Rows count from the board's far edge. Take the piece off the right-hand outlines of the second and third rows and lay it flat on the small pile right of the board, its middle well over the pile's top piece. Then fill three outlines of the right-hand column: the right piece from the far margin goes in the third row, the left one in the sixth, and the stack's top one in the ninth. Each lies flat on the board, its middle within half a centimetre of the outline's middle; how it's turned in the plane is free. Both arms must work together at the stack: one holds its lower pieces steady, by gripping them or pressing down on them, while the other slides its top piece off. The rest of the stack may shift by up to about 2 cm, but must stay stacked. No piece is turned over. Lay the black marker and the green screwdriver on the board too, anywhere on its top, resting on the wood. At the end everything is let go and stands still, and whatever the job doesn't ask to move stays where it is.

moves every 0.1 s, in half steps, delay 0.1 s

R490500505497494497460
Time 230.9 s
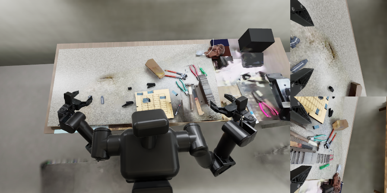C572 R608730326467557575592501540103e597741226 L386763344527558577593504465104e426758243

R479500511494488492460
R453504522485472484460
R431506531479458478460e593422523
R411506538473448470463e615394552
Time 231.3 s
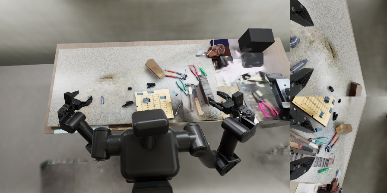C572 R601729329462564566585497552061e605734229 L386763344527558577593504465104e426758243

R410508539470444464474
R404510542469440466486
R410512542470442467495
R425516534476450470500
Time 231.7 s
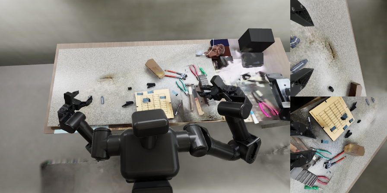C572 R582731337458584534557495582031e625711247 L386763344527558577593504465104e426758243

R437520527479456473500
R453522519486468479500
R468518517492478482500
R454538515494482483500
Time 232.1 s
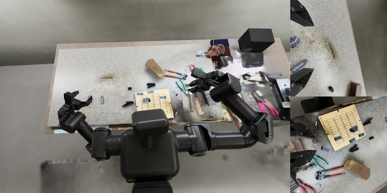C572 R569736342466593512530499595030e630685267 L386763344527558577593504465104e426758243

R444558517496484480500
R439588507496482478500e447404596
R432606500493478478500e433440615
R425618491492478479500
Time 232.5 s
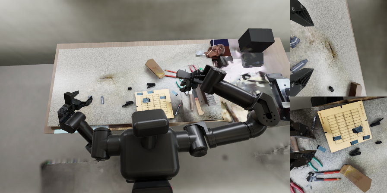C572 R557748346477597508518496598030e622662283 L386763344527558577593504465104e426758243

R426618492493478478500
R429614489492478479500
R427610490493478480500
R439594490495482485500
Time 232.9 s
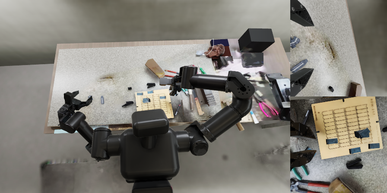C572 R542770346491600503504497600030e603658307 L386763344527558577593504465104e426758243

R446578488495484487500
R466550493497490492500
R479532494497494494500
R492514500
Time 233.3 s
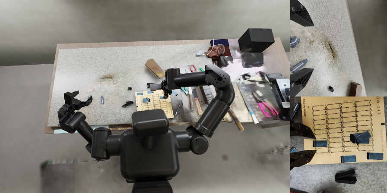C572 R533783345499600500494500600030e588663319 L386763344527558577593504465104e426758243

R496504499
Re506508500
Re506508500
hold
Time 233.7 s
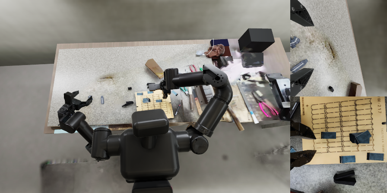C572 R533784345500600500494500600030e587665321 L386763344527558577593504465104e426758243

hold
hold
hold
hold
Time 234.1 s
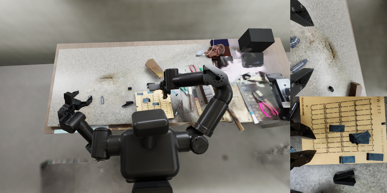C572 R532784345500600500494500600030e587665321 L386763344527558577593504465104e426758243

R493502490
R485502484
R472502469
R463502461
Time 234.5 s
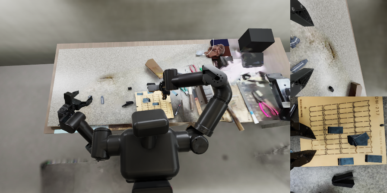C572 R531785342500600500494500600030e586666321 L386763344527558577593504465104e426758243

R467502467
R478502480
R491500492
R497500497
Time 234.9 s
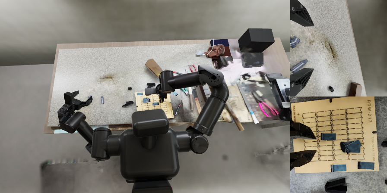C572 R525785337500600500494500600030e583667323 L386763344527558577593504465104e426758243

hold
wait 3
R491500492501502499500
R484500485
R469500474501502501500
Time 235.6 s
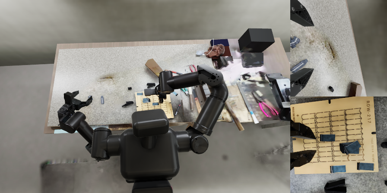C572 R524785335501600500495500600030e581667323 L386763344527558577593504465104e426758243

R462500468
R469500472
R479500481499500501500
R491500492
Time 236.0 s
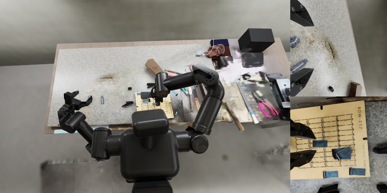C572 R518785330500600501496499600030e577668325 L386763344527558577593504465104e426758243

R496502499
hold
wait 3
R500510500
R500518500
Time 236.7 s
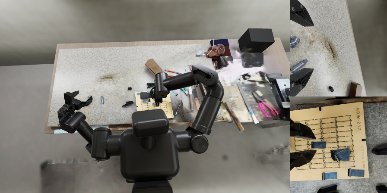C572 R518785330499600500496500600030e577669325 L386763344527558577593504465104e426758243

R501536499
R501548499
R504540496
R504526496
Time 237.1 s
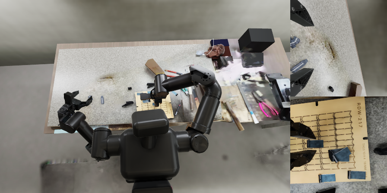C572 R517792330499600501496499600030e576673326 L386763344527558577593504465104e426758243

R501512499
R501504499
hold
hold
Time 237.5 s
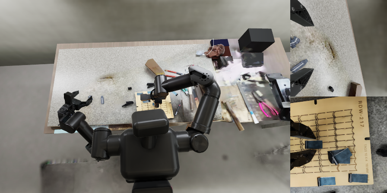C572 R517794330499600500496500600030e575675327 L386763344527558577593504465104e426758243

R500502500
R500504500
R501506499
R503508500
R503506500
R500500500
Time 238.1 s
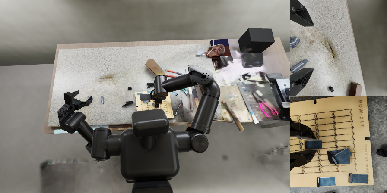C572 R517795330499600500496500600030e575675327 L386763344527558577593504465104e426758243

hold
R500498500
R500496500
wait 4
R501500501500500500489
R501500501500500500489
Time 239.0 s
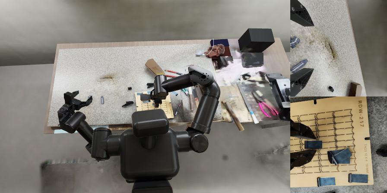C572 R517795330499600500496500600029e575675327 L386763344527558577593504465104e426758243

R500500500500500500492
hold
hold
hold
R501500499500500500506
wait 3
R501500501500500500514
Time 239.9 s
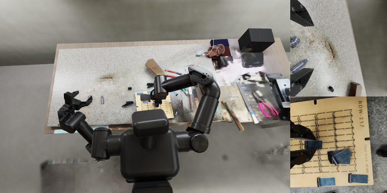C572 R517794330499600500496500600023e575675327 L386763344527558577593504465104e426758243

R501500501500500500507
hold
hold
hold
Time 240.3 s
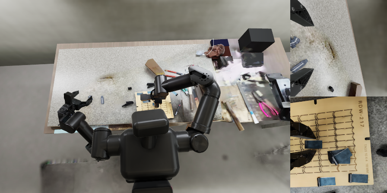C572 R517794330499600500496500600031e575675327 L386763344527558577593504465104e426758243

hold
R500502500
R500504500
R500504500
R501504499
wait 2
R499502499500500500489
R499502499500500500489
R499502499499500499491
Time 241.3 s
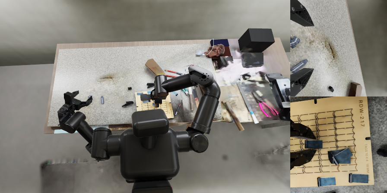C572 R518795330499600500496500600026e575675327 L386763344527558577593504465104e426758243

hold
hold
hold
R499502501500500500506
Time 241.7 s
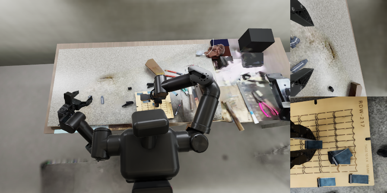C572 R518795330500600500496500600024e575675327 L386763344527558577593504465104e426758243

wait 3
R501490501
R501478501
R516466512501502501500
R528462523
R560474541503506500500
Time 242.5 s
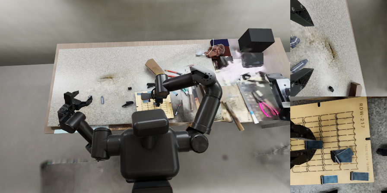C572 R520790331499600499496501600023e578672325 L386763344527558577593504465104e426758243

R583490552501508499500
R599498558499510499500
R603498562500510500500
R603498562501512499500
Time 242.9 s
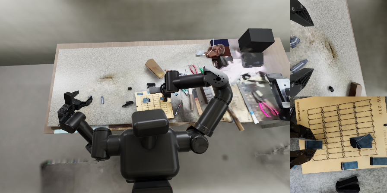C572 R533788339500600499499501600023e589669321 L386763344527558577593504465104e426758243

R599498558501512499500
R580498549500510500500e544506470
R564498540500508500500e536508476
R539500525
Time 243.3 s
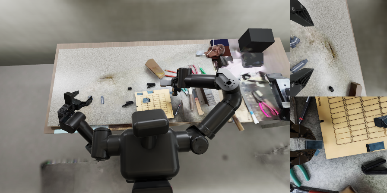C572 R554788352500600500507500600023e600668313 L386763344527558577593504465104e426758243

R526500516
R512500508
R504500504
hold
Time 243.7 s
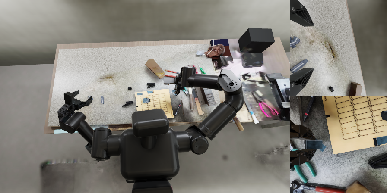C572 R558788355500600500508500600023e603669312 L386763344527558577593504465104e426758243

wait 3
R500502500500510500500
R500504500500516500500
R499510501500526500500
R499516499500536500500
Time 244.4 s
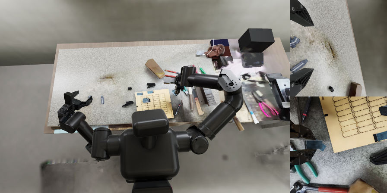C572 R559788355500600500517500599023e602670312 L386763344527558577593504465104e426758243

R497522497500548500500
R496526499500556500500
R497524500500552500500
R499520499499546501500
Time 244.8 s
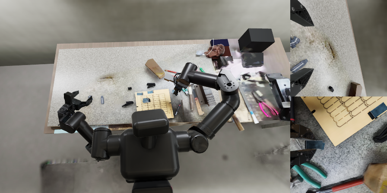C572 R558793355500600501551499586023e602676314 L386763344527558577593504465104e426758243

R499520499499530501500
R501522499500516500500
R497520497500508500500
R497516497
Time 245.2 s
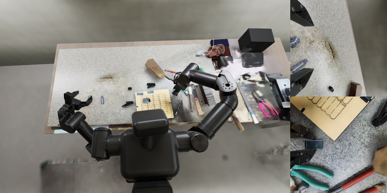C572 R559797354500600501567499575023e602680314 L386763344527558577593504465104e426758243

R497508500
hold
hold
hold
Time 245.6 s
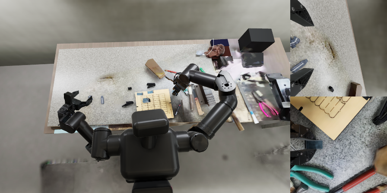C572 R558798354500600501567499574023e602681314 L386763344527558577593504465104e426758243

hold
R499500499500500500514
R499500499500500500507
hold
hold
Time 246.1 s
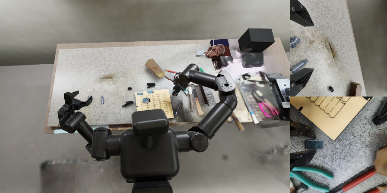C572 R558798354500600501567499574031e602681314 L386763344527558577593504465104e426758243

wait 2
R500488500
R500476500
R494456503
R490442505
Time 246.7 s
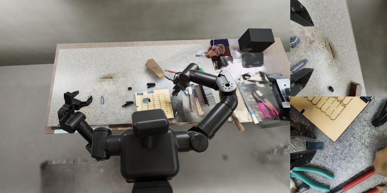C572 R558795354500600500567500574031e602680314 L386763344527558577593504465104e426758243

R471452508501484501500
R452468508501470501500
R417486502500458500500
R395494505501450499500
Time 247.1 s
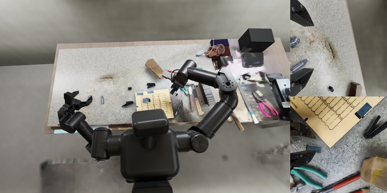C572 R550788355500600500556500583031e598676316 L386763344527558577593504465104e426758243

R381498502500444500500
R378500500500442500500
R385500501500444500500
R391500500500448500500
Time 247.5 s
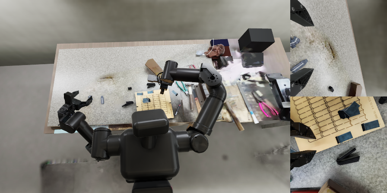C572 R530787355500600500524500597031e583674324 L386763344527558577593504465104e426758243

R417500505501460499500
R432500503501468499500
R461500505501478499500e466508507
R475500504501486499500e483512504
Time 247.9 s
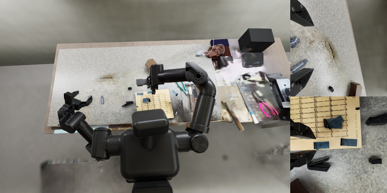C572 R510787356499600500491500600031e567672328 L386763344527558577593504465104e426758243

R489502500
R496500499
hold
hold
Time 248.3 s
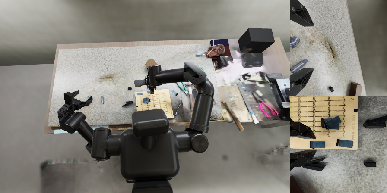C572 R507787356500600500486500599031e565674329 L386763344527558577593504465104e426758243

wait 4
R500512500
R500524500
R500534497
R501540496
R501532496
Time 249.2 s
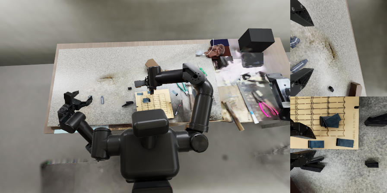C572 R507791356500600501487499599031e565676329 L386763344527558577593504465104e426758243

R501520499e504528501
R500510500e504520501
R498506496
hold
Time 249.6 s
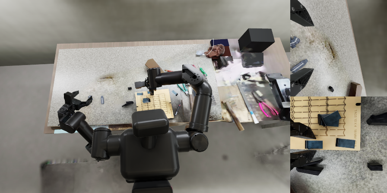C572 R507795356500600501487499599031e565680329 L386763344527558577593504465104e426758243

hold
R500500500500502500488
R500500500500502500488
R500502500500500500491
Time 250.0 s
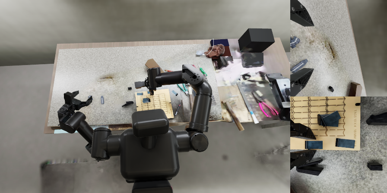C572 R507795355500600501487499599026e565680329 L386763344527558577593504465104e426758243

hold
hold
hold
R500502500500500500506
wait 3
R500490500
R501480499
R514464494
R525456488
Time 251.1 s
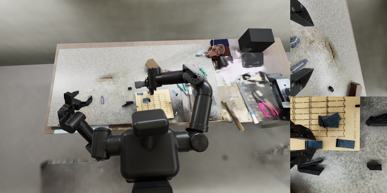C572 R508793355500600500487500599023e567679329 L386763344527558577593504465104e426758243

R551468474
R572484460
R583496451e587498474
R583498451e584502471
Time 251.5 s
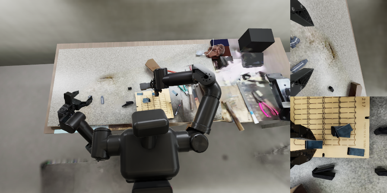C572 R519788349500600501487499599023e578675326 L386763344527558577593504465104e426758243

R562504459
R550510470
R528520485
R511530494
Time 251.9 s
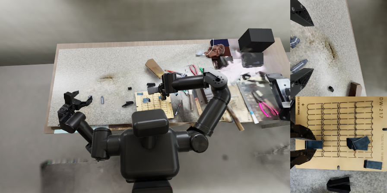C572 R531790342500600501487499599023e590676321 L386763344527558577593504465104e426758243

R501528496
R501520496
R500510497
R501504499
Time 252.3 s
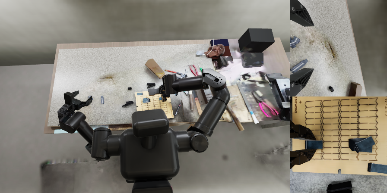C572 R531794341500600501487499599023e590678322 L386763344527558577593504465104e426758243

hold
hold
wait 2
R500498500500500500514 L507502498499506501460
R500498500500500500507 L513502495499514504460
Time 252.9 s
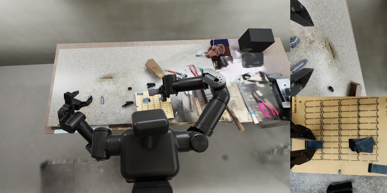C572 R532794341500600501487499599023e590678322 L386763344527558577593504465104e426758243

R499488501 L528506490495530512460e450482460
R499476501 L539510484494542516460e431472448
R482464505 L547518475490554523465
R465456511500502500500 L554520474488560525475
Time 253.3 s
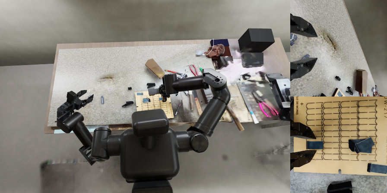C572 R532793341500600500487500599030e590677321 L392762342537561570584510447057e418755237

R430470520501504501500 L558518475490562523487e414450475
R405486527503506500500 L557516476490562523500e406440481
R385498525500504500500 L554520471488564527500
R378500526500506500500 L555518472488566527500
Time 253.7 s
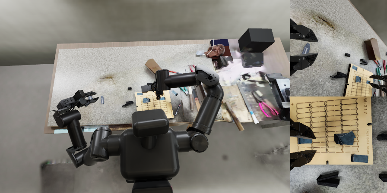C572 R520787344500600500491500600030e580676325 L404765338552572546551517416032e402746233

R381500526501506501500 L557516476490564526500e419434529
R385500522500504503500 L556512481491564524500e417422538
R407500518499504501500 L551516474490564526500
R424500515500504500500 L551512477490564526500
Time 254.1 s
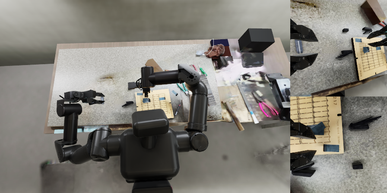C572 R494787350500600500495500600030e557681330 L418769332551585512498515401032e386733240

R452500511e453518498 L553508481491562524500e445424577
R469498504e473516497 L552506485492560523500e457426583
R486500498 L533506487494550521500
R493500499 L529500494496538516500
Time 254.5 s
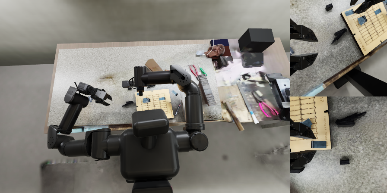C572 R485787352500600501496499600030e548683329 L429772326536592486454504411032e377721254

L523496502500524508500e499486543
L519496503502516504500e493476529
L501496501502508504500
hold
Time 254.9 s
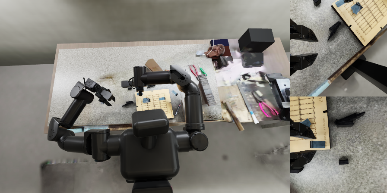C572 R485787352500600500496500600030e548684329 L433772326528594480440500420032e377719262

hold
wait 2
R501512499500502500500
R500524497
R500532497
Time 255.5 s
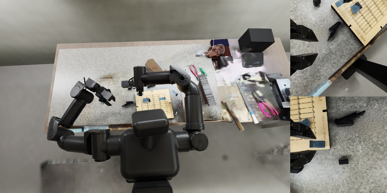C572 R485788352500600501497499600030e547685329 L433772326527594480440500420032e377718262

R500536497
R501530499
R501520499
R501508501
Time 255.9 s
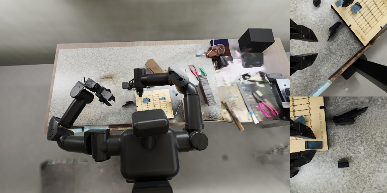C572 R485794351500600500497500600030e546688329 L433772326527594480440500420032e377718262

hold
hold
hold
R500502500500502500489
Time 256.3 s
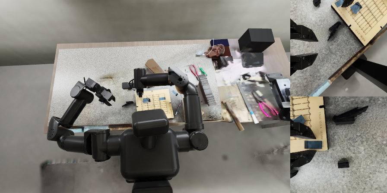C572 R485795351500600500497500600030e546689329 L433772326527594480440500420032e377718262

R500500500500502500489
R501500499500500500491
hold
hold
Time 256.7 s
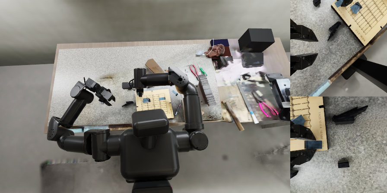C572 R485795351500600500497500600023e547688329 L433772326527594480440500420032e377718263

hold
R500500500500500500506
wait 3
R503486500
R503472500
R523460499 L506502503500508500500
R544458497500498500500 L511504502503514500500e494478519
R585474491500496500500 L524506506507530501500e500484533
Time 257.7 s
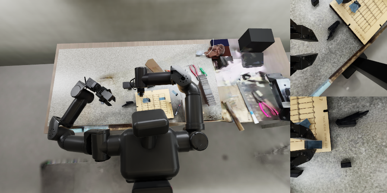C572 R488790350500600500497500600023e551686329 L434772325527594479437501423032e377719264

R611490482501492501500 L524506506510544504500
R626498461501492499500 L543508512514556499500
R623498442500494500500 L554510512514562497500
R612498429500494500500 L559512513514564497500e538512571
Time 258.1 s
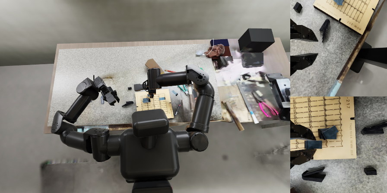C572 R510788345500600500492500600023e572681328 L440774326519596478414505449032e381720272

R604498428500494500500 L559512516514566499500e533492576
R582502434499494499500 L552508518517566502500
R566506449500496500500 L553506519518566501500
R538518470 L557508515514566499500e546484574
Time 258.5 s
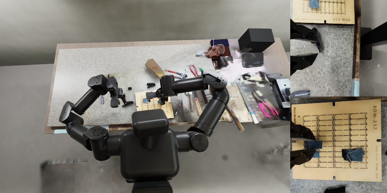C572 R529788332500600500488500599023e591680321 L452777327510598481400509497032e389721286

R519530485 L554510515516566501500
R507530493 L555508517517566499500
R504524493 L559510513516566501500e561484564
R500512500 L556510513516564501500e561480561
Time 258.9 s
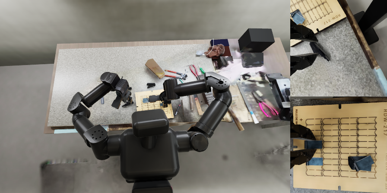C572 R533793329500600500488499599023e595682319 L462780329503599489411508545032e399720299

R500504500 L553506513516562501500
L543506512513550501500
L537506510510540501500
L524506506506526500500e528478526
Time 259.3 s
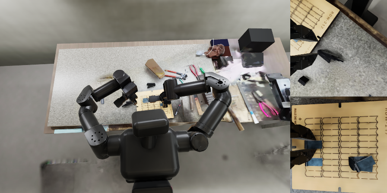C572 R533794329500600500488500599023e595683319 L472781330500600497436502577032e410717308

L517504505504516501500e515474522
L505496510504508501500
L503498506
hold
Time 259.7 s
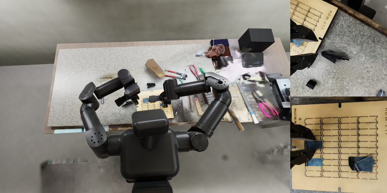C572 R533794329500600500488500599023e595683319 L474782331500600500445500583032e413714311

hold
hold
hold
hold
hold
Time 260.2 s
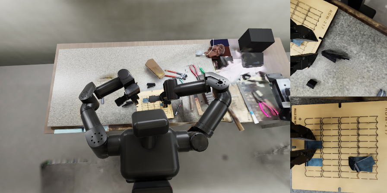C572 R533794329500600500488500599023e595683319 L474782331500600500445500583032e413714311

hold
R500500500500498500514
R500500500500498500508
R500500500500500500505
hold
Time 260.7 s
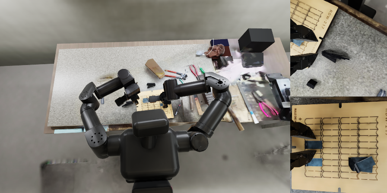C572 R533794329500600500487500599031e595682319 L474782331500600500445500583032e413714311

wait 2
R499488501
R499476501
R499480504
R500490503
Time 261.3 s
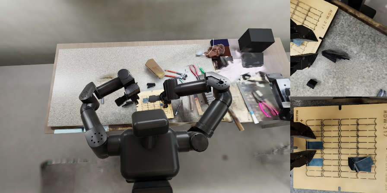C572 R533792328500600500487500599031e595681319 L474782331500600500445500583032e413714311

hold
hold
hold
R499494501502504504468
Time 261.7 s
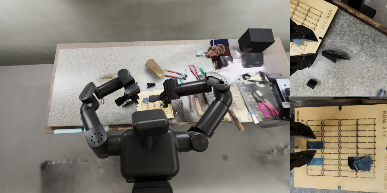C572 R533792328500600500487500599031e596681318 L474782331500600500445500583032e413714311

R499488501502508510468
R490480502505516524478
R485476505509522535500 Le495474509
R470480503509528543500 Le493468510
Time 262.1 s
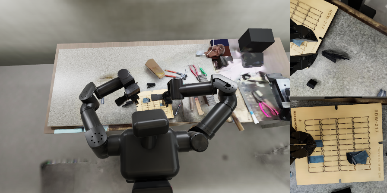C572 R532789329491600503493497600000e601681315 L474782331500600500445500583032e413714311

R456484503509532546500 L495492506
R445490501508536551500 L496496502
R441494503508538553500
R442498498509538555500 Le495480506
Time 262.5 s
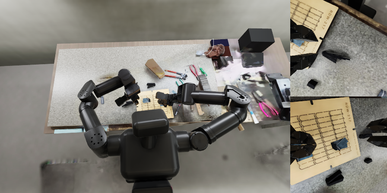C572 R522784332460590517518490598000e617687299 L475782331500600500445500583032e412710313

R442502495508538556500 Le496476507
R454510488502532548500 L507500507
R467518489500526538500 L520506505
R473518494501518525500 L536512503
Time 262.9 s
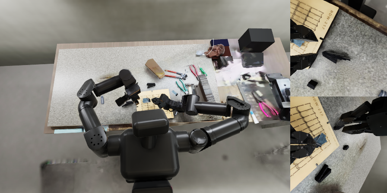C572 R508781335434563540548495587000e623697288 L476782331500600500445500583032e413708314

R476524494499510513500 L543514501
R475522504 L545516498e536494517
R475524510 L545516498e538490518
R479518511 L534508504
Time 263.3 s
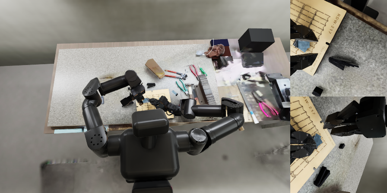C572 R504785335431557545554500584000e620703289 L483785331501600499444501583032e419709316

R482516511 L529508504
R490510505 L516506504
R497504503 L507502498
hold
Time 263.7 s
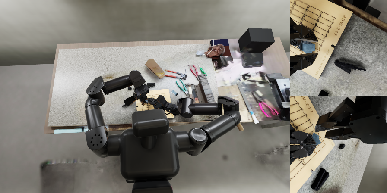C572 R501788337431557545554500584000e617705293 L489786332500600500445500583032e424708318

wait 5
R499502499
R500506497
R501510499
R501512499
R501512496
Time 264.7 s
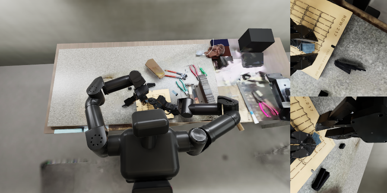C572 R501789337431557545554500584000e617706293 L489786332500600500445500583032e424708318

R503512494
R503508497
R503506497
R503506497
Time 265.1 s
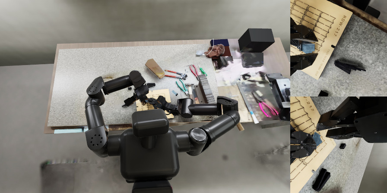C572 R501790337431557545554500584000e617706293 L489786332500600500445500583032e424708318

R503506497
R503506497
R503506497
R503506497
R503504497
R503504497
R503504497
R501504496
R501504496
R501504499 L499510501
R501504499 L497522500
R501502499 L499526499
L500524497e503502500
L501520499e502492504
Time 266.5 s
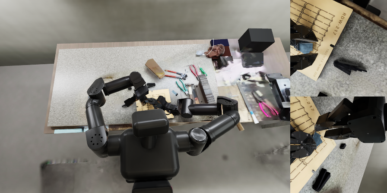C572 R501790337431557545554500584000e617706293 L489790332500600500445500583032e424710317

L497514503
L497508503
L500506500
Le502488504
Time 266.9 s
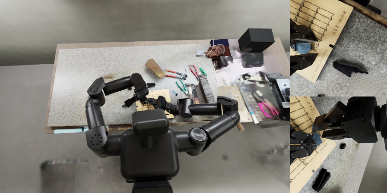C572 R501790337431557545554500584000e617706293 L489793332500600500445500583032e424709318

Le500488506
L496498504
hold
R500500497
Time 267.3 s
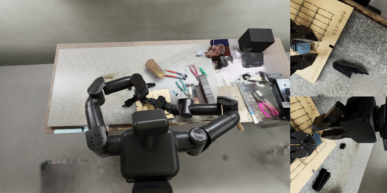C572 R501790337431557545554500584000e617706293 L489793332500600500445500583032e424708318

L499502501500500500484
L499502501500500500484
L499500501500500500487
L497500500500500500493
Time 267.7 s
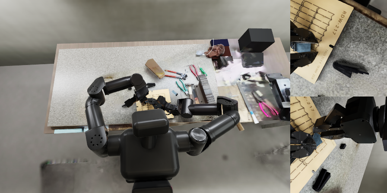C572 R501790337431557545554500584000e617706293 L489793332500600500445500583023e424708318

L497500500500500500493
L497500500500500500493
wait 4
L494498497
L488496492
L475496483
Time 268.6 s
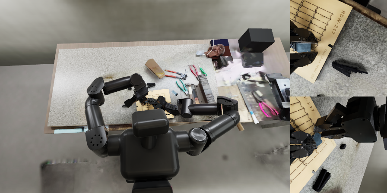C572 R501790337431557545554500584000e617706293 L488793331500600500445500583023e423708318

L465498476e460484490
L456500471e454482488
R500500500 L452498475
R500498500 L462500482
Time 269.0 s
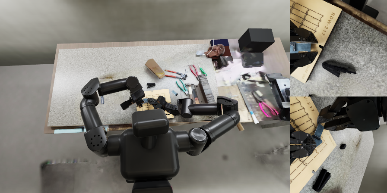C572 R501790337431557545554500584000e617706293 L481792326501600500445500584023e416706316

R500498500 L472500486
L487502491
L496502496
hold
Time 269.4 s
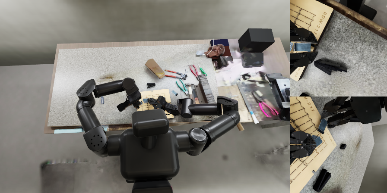C572 R501790336431557545554500584000e617706293 L476792324500600500445500583023e410706314

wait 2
R499494501
R499490501
R501482501
R503472500
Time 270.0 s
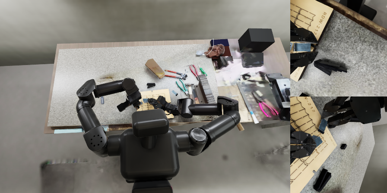C572 R501789336432558544554500584000e617705293 L476792324500600500445500583023e410706314

R508464500497504500500 Le503486506
R517460499494510500500 Le502482507
R521458503492514500500 L499486504
R524462503489518498500 L500478503
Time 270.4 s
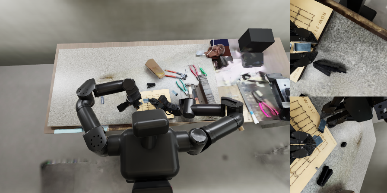C572 R505785335435561545559503581000e620702290 L476792323500600500445501583023e410704314

R524464506487520496500 L506476500501498501490
R524464503487520496500 L511478497501496501490
R547468497480532495500 L526486486500490500504
R566472487471542493500 L537494477500486500500
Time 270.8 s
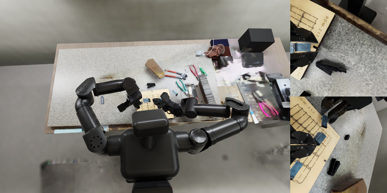C572 R513781333446570546572511569000e623697286 L478788323500600500442500581023e411701315

R578484480468544490500 L551498471500478500490
R580492478470544489500 L564500469500470500490
R585500472467546489500 L590500464499468499504
R587502471466550490500 L612502461499468499500
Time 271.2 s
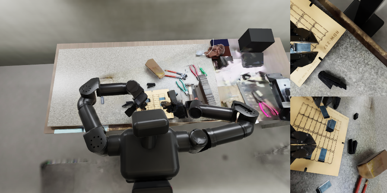C572 R530781327468586539591517537000e627693278 L489787318499600501426499568023e416703316

R592504473465552487500 L624500462499466499490
R591504472464552486500 L629500463499464499490
R588504478465550487500 L623500466499464499504e593550499
R587506479467548489500 L617498467497466497500e592546492
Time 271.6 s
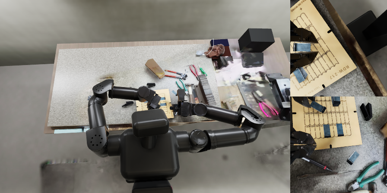C572 R549783317488597520599512497000e630690270 L513788312499600501411499545023e431710319

R573506486474540490500 L596504472497472497490
R559504492481534491500 L576508480500480497490
R538500497488522495500 L543518488501488499504
R526500502493514496500 L521528492
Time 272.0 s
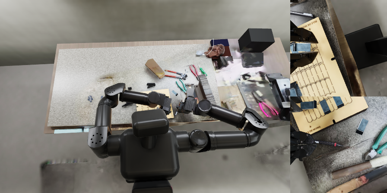C572 R563785312498600502595502469000e630689266 L530789308500600500404500527023e445717317

R513498507499506499500 L508528497499498501490
R505496510 L504522498
R502496510 L504510498499500499504
R499496510 L503504500
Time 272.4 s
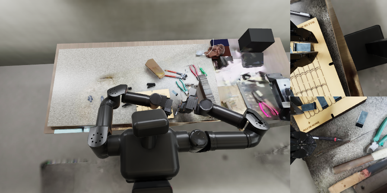C572 R565785311499600499594500465000e631688265 L531794308500600500403500525023e447719316

R499496510 Le502492504
R499496510 L501500501500500500490e502490504
R499496510
R499498510 L503498500501502499504
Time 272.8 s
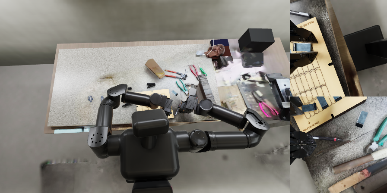C572 R565785312499600499594500465000e631688265 L531794307500600500403500525023e447718316

R500498506
hold
L502498504500500500490
hold
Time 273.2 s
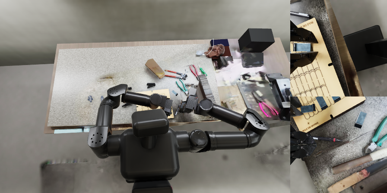C572 R565785312499600499594501465000e631688265 L531794307500600500403500526023e447718316

L501500501500500500504
hold
L501498501500500500490
R499500501501502499520 L501498501500500500514
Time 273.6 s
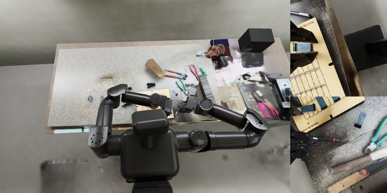C572 R565785312499600500594501465000e631688265 L531794307500600500403500526023e447718317

R499500501501502499520 L503500500500500500513
R500502497499500499516 L503500500500500500510
R500502497497498500506
hold
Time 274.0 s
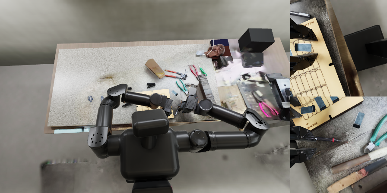C572 R565784313500600500593500464018e631688265 L531794307500600500403500526034e447718317

hold
hold
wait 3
R496508510500506500500 L500486500
R494516521500510500500 L500474500
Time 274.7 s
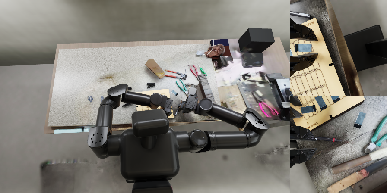C572 R565785313500600500593500464019e630689267 L531794307500600500403500526034e447717317

R490536532500516500500 L490456502
R488550540499520499500 L479444502500498500500
R492556520499510499500 L448450506497492500500
R497558503 L421462506496488499500
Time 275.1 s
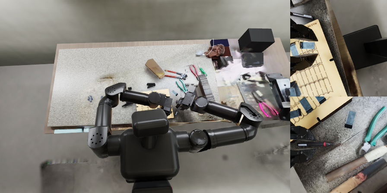C572 R563790320500600501589501454019e629691274 L529787307499600499403499526034e445715318

R502544491 L396470507494484500500e390468499
R502526491 L383468506492484500500e379458492
R503512494 L375466512493484502500
R503506494 L376464511494484500500
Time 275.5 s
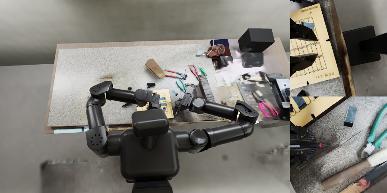C572 R563798321500600501589501454019e627693278 L511780307500600493401501517034e426710318

R501504496 L379464508494484500500
R501504496 L377466510493482502500
R501504496 L383468509493482502500e394454438
R503502497 L387468508494484500500e404452431
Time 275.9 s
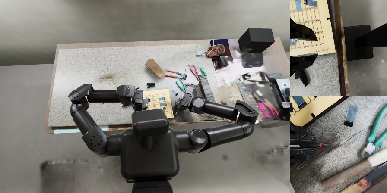C572 R563799321500600501589501454019e627693278 L484772308500599487400501504034e400704307

R503502497 L406472508496488502500
L422478508496488502500
L451486506499492501500
L468490506
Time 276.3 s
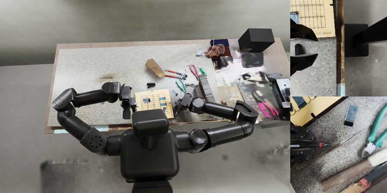C572 R563799321500600501589501454019e627693278 L467767308501598483400500496034e386697296

L486494501
L494496500
hold
hold
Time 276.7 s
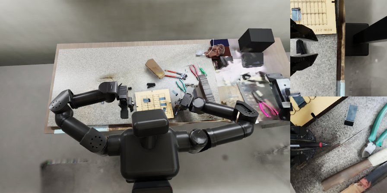C572 R563799321500600501589500454019e627693278 L464767309500598483400500495034e384696294

R500500500500500500481
R500500500500500500481
R500500500500500500488
R500500500500500500489
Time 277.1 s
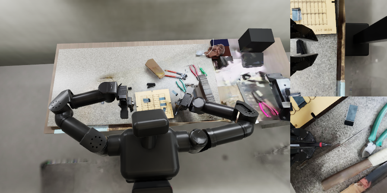C572 R563799321500600501589500454011e627693278 L464766309500599483400500495034e384696294

R500500500500500500489
R500500500500500500489
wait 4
R500488500
R500474500
R493454505
R489442506
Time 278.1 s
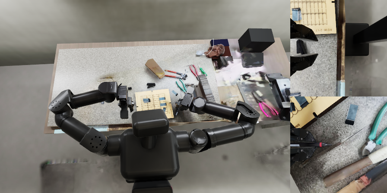C572 R564796320500600499589499454011e627693277 L464766309500599483400500495034e383696294

R481456509501488501490
R474474511501474501490
R457486512501458501490
R441490514503446500490
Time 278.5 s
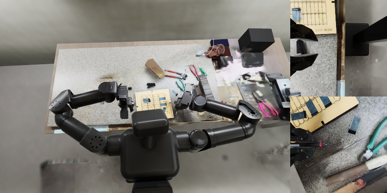C572 R560789320500600499592500462011e628691277 L464766309500599483400500495034e383696294

R441492514503448500490
R445494512501454501490
R457498512501460501490
R465502511503466500490
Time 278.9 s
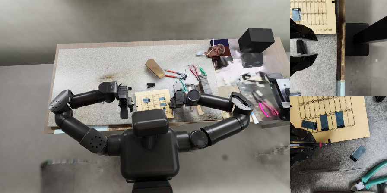C572 R549788321500600499600500501011e622692290 L464766309500599483400500495034e383696294

R479518508503482500490
R487530505501494501490
R496530499
R499520499
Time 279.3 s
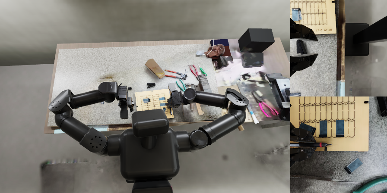C572 R545792323500600500599500512011e618694296 L464766309500599483400500495034e383696294

R499510499
hold
hold
hold
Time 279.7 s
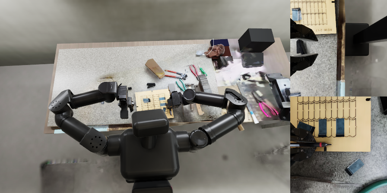C572 R545794322500600500599500512011e618695296 L464766309500599483400500495034e383696294

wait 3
R500500500500500500514
R500500500500500500514
R500500500500500500512
R500500500500500500505
hold
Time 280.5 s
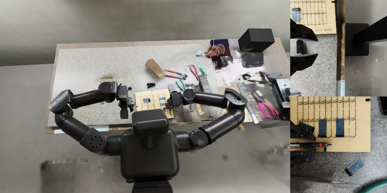C572 R545794322500600500599500512023e618695296 L464766309500599483400500495034e383696294

hold
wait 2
R500484500
R500470500
R505444513
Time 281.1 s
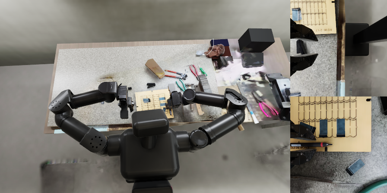C572 R545793322500600499599500512024e618694296 L464766309500599483400500495034e383696294

R511428524504498501500
R532434559513496507500
R552450583519496509500
R572456604522498509500
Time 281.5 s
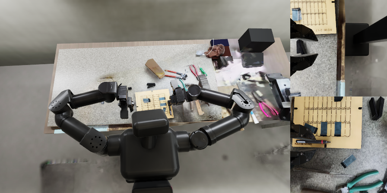C572 R549782328497600503599503515024e621689292 L464766309500599483400500495034e383696294

R576454610520496510500
R580452614522496509500
R580452614522496509500
R578454613520496510500
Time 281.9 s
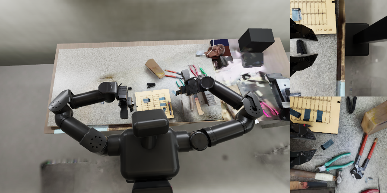C572 R563774349488598517597508521024e625685286 L464766309500599483400500495034e383696294

R578454613520496510500
R578452610522496509500
R577452609522496509500
R580460606520496510500
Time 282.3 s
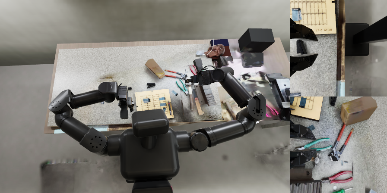C572 R579766371480593530596512527024e625683285 L464766309500599483400500495034e383696294

R584468604520496510500
R592488598520496510500
R595506592519496512500
R602534575517496511500
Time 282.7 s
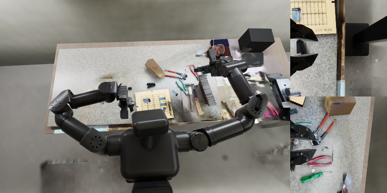C572 R596760393470585543593515534024e623683289 L464766309500599483400500495034e383696294

R606548568519496509500
R604564541516496509500
R600574518514496508500
R583576489512498505500
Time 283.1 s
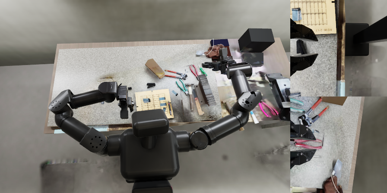C572 R615768406460575553589518542024e620689295 L464766309500599483400500495034e383696294

R567574472509500505500
R541554473504500504500
R527538479501500501500
R510514493
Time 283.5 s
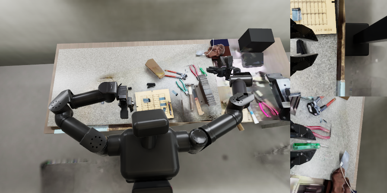C572 R626779402457570557588518544024e617698297 L464766309500599483400500495034e383696294

R506506497
hold
hold
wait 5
R497512497501500496512
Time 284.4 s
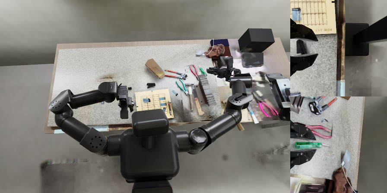C572 R627781402457569557588518544024e617700297 L464766309500599483400500495034e383696294

R496524496504498493512
R492548488504496490509
R494568483505496488500
R493566480501498493500
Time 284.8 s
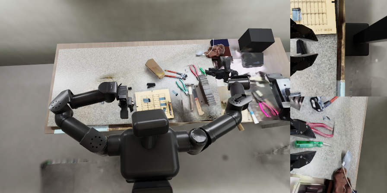C572 R627786402460569560588511546035e617701295 L464766309500599483400500495034e383696294

R495558485
R500536492
R498524493
R501512496
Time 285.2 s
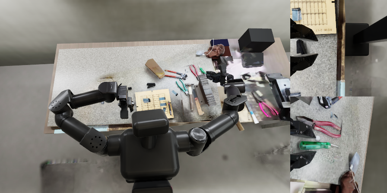C572 R625795399461570560588509546035e615706296 L464766309500599483400500495034e383696294

R501506499
hold
hold
R500500500500500500474
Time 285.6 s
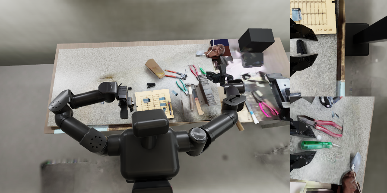C572 R626796399461570560588509546035e615707296 L464766309500599483400500495034e383696294

R500500500500500500474
R500500500500500500481
R500500500500500500486
R500500500500500500486
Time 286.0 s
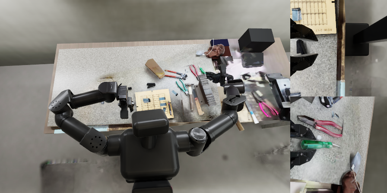C572 R626796399461570560588509546025e615707296 L464766309500599483400500495034e383696294

R500500500500500500486
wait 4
R501486501
R502474504
R503440508
R502414510
R492384503501488501490
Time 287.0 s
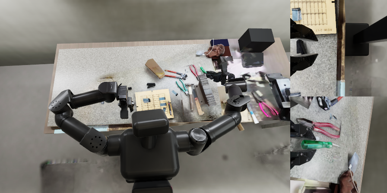C572 R626790399461571559588510546025e618702294 L464766309500599483400500495034e383696294

R477370495503476503490
R467372489504470501490
R459380479504468501490
R438408464504466501490
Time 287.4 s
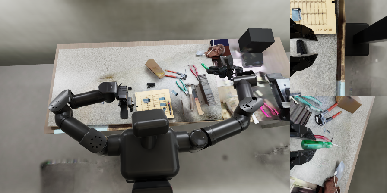C572 R621767396451571551578510561025e623691288 L464766309500599483400500495034e383696294

R423436454503466500490
R407472439501464501490
R398490434501464501490
R394510432500464500490
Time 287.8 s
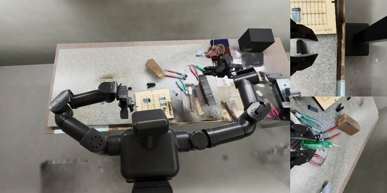C572 R604757385440570538560510579025e627687280 L464766309500599483400500495034e383696294

R390516437501464501490
R387526443500466500490
R389538447499466499490
R385542454499464501490
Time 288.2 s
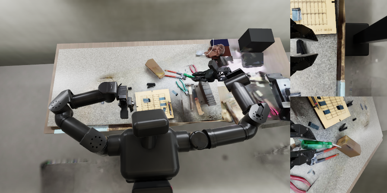C572 R582761373432570522539509592025e628687278 L464766309500599483400500495034e383696294

R385546457499466501490
R386548455500466500490
R386546455500464500490
R389546458497466500490
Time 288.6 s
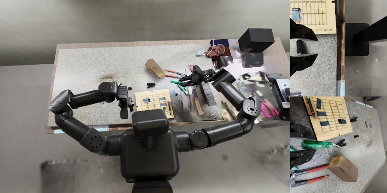C572 R559770365429570505515508598025e625690285 L464766309500599483400500495034e383696294

R389546458497466500490
R408542464500472500490
R425538469500476500490
R452540478499484499490
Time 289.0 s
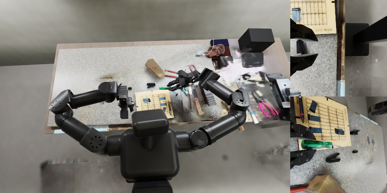C572 R539778357429570489494509599025e619694296 L464766309500599483400500495034e383696294

R470544486499492499490
R490552493
R498554496
R503542497
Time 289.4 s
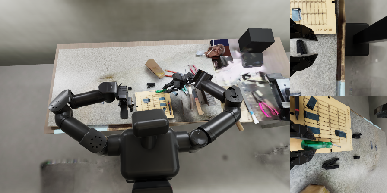C572 R533786355430570485488509599025e614697300 L464766309500599483400500495034e383696294

R501526499
R500512500
R500506500
hold
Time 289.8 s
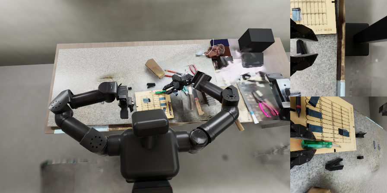C572 R533791355430570485488509599025e613700302 L464766309500599483400500495034e383696294

hold
R501502499500500500518
R501500499500500500518
R501500499500500500514
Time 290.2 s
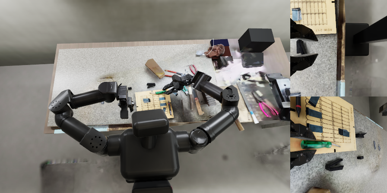C572 R533791355430570485488509599031e613700302 L464766309500599483400500495034e383696294

R501500501500500500506
R500500500
hold
hold
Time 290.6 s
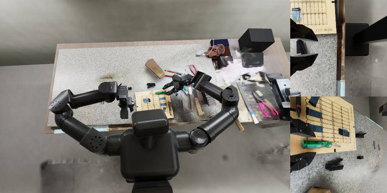C572 R533791355430570485488509599041e613700301 L464766309500599483400500495034e383696294

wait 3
R510492501
R519484503
R537462507
R551442506
R562422492
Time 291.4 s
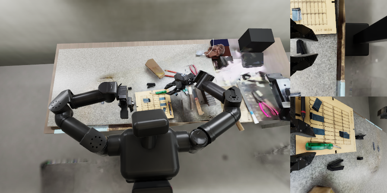C572 R538787354430570484487510599041e616697298 L464766309500599483400500495034e383696294

R563410473
R559408462
R555410461
R545426468
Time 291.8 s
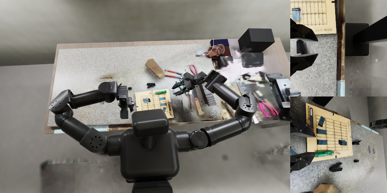C572 R551770347430570484488511599041e624690286 L464766309500599483400500495034e383696294

R536440479
R523460486
R515474492
R507488498
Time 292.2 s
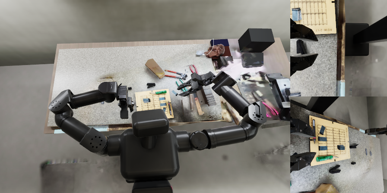C572 R557760342430570485488510599041e628687276 L464766309500599483400500495034e383696294

R503494503
R500496503
R500496503
hold
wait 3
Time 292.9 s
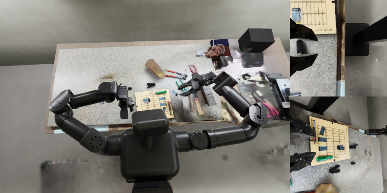C572 R558759342430570485488510599041e629687275 L464766309500599483400500495034e383696294

hold
hold
hold
hold
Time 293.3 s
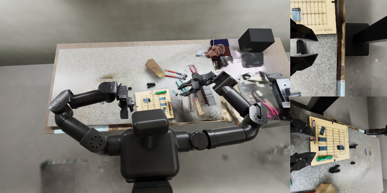C572 R558759342430570485488509599041e629687275 L464766309500599483400500495034e383696294

hold
hold
hold
hold
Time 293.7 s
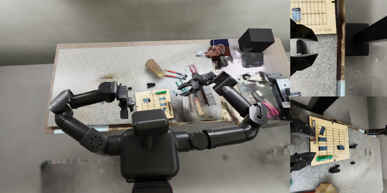C572 R558759342430570485488509599041e629687275 L464766309500599483400500495034e383696294

hold
hold
hold
hold
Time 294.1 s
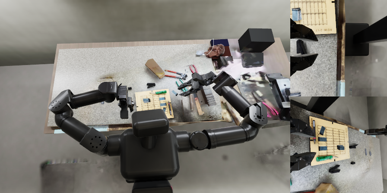C572 R558759342430570485488509599041e629687275 L464766309500599483400500495034e383696294

done
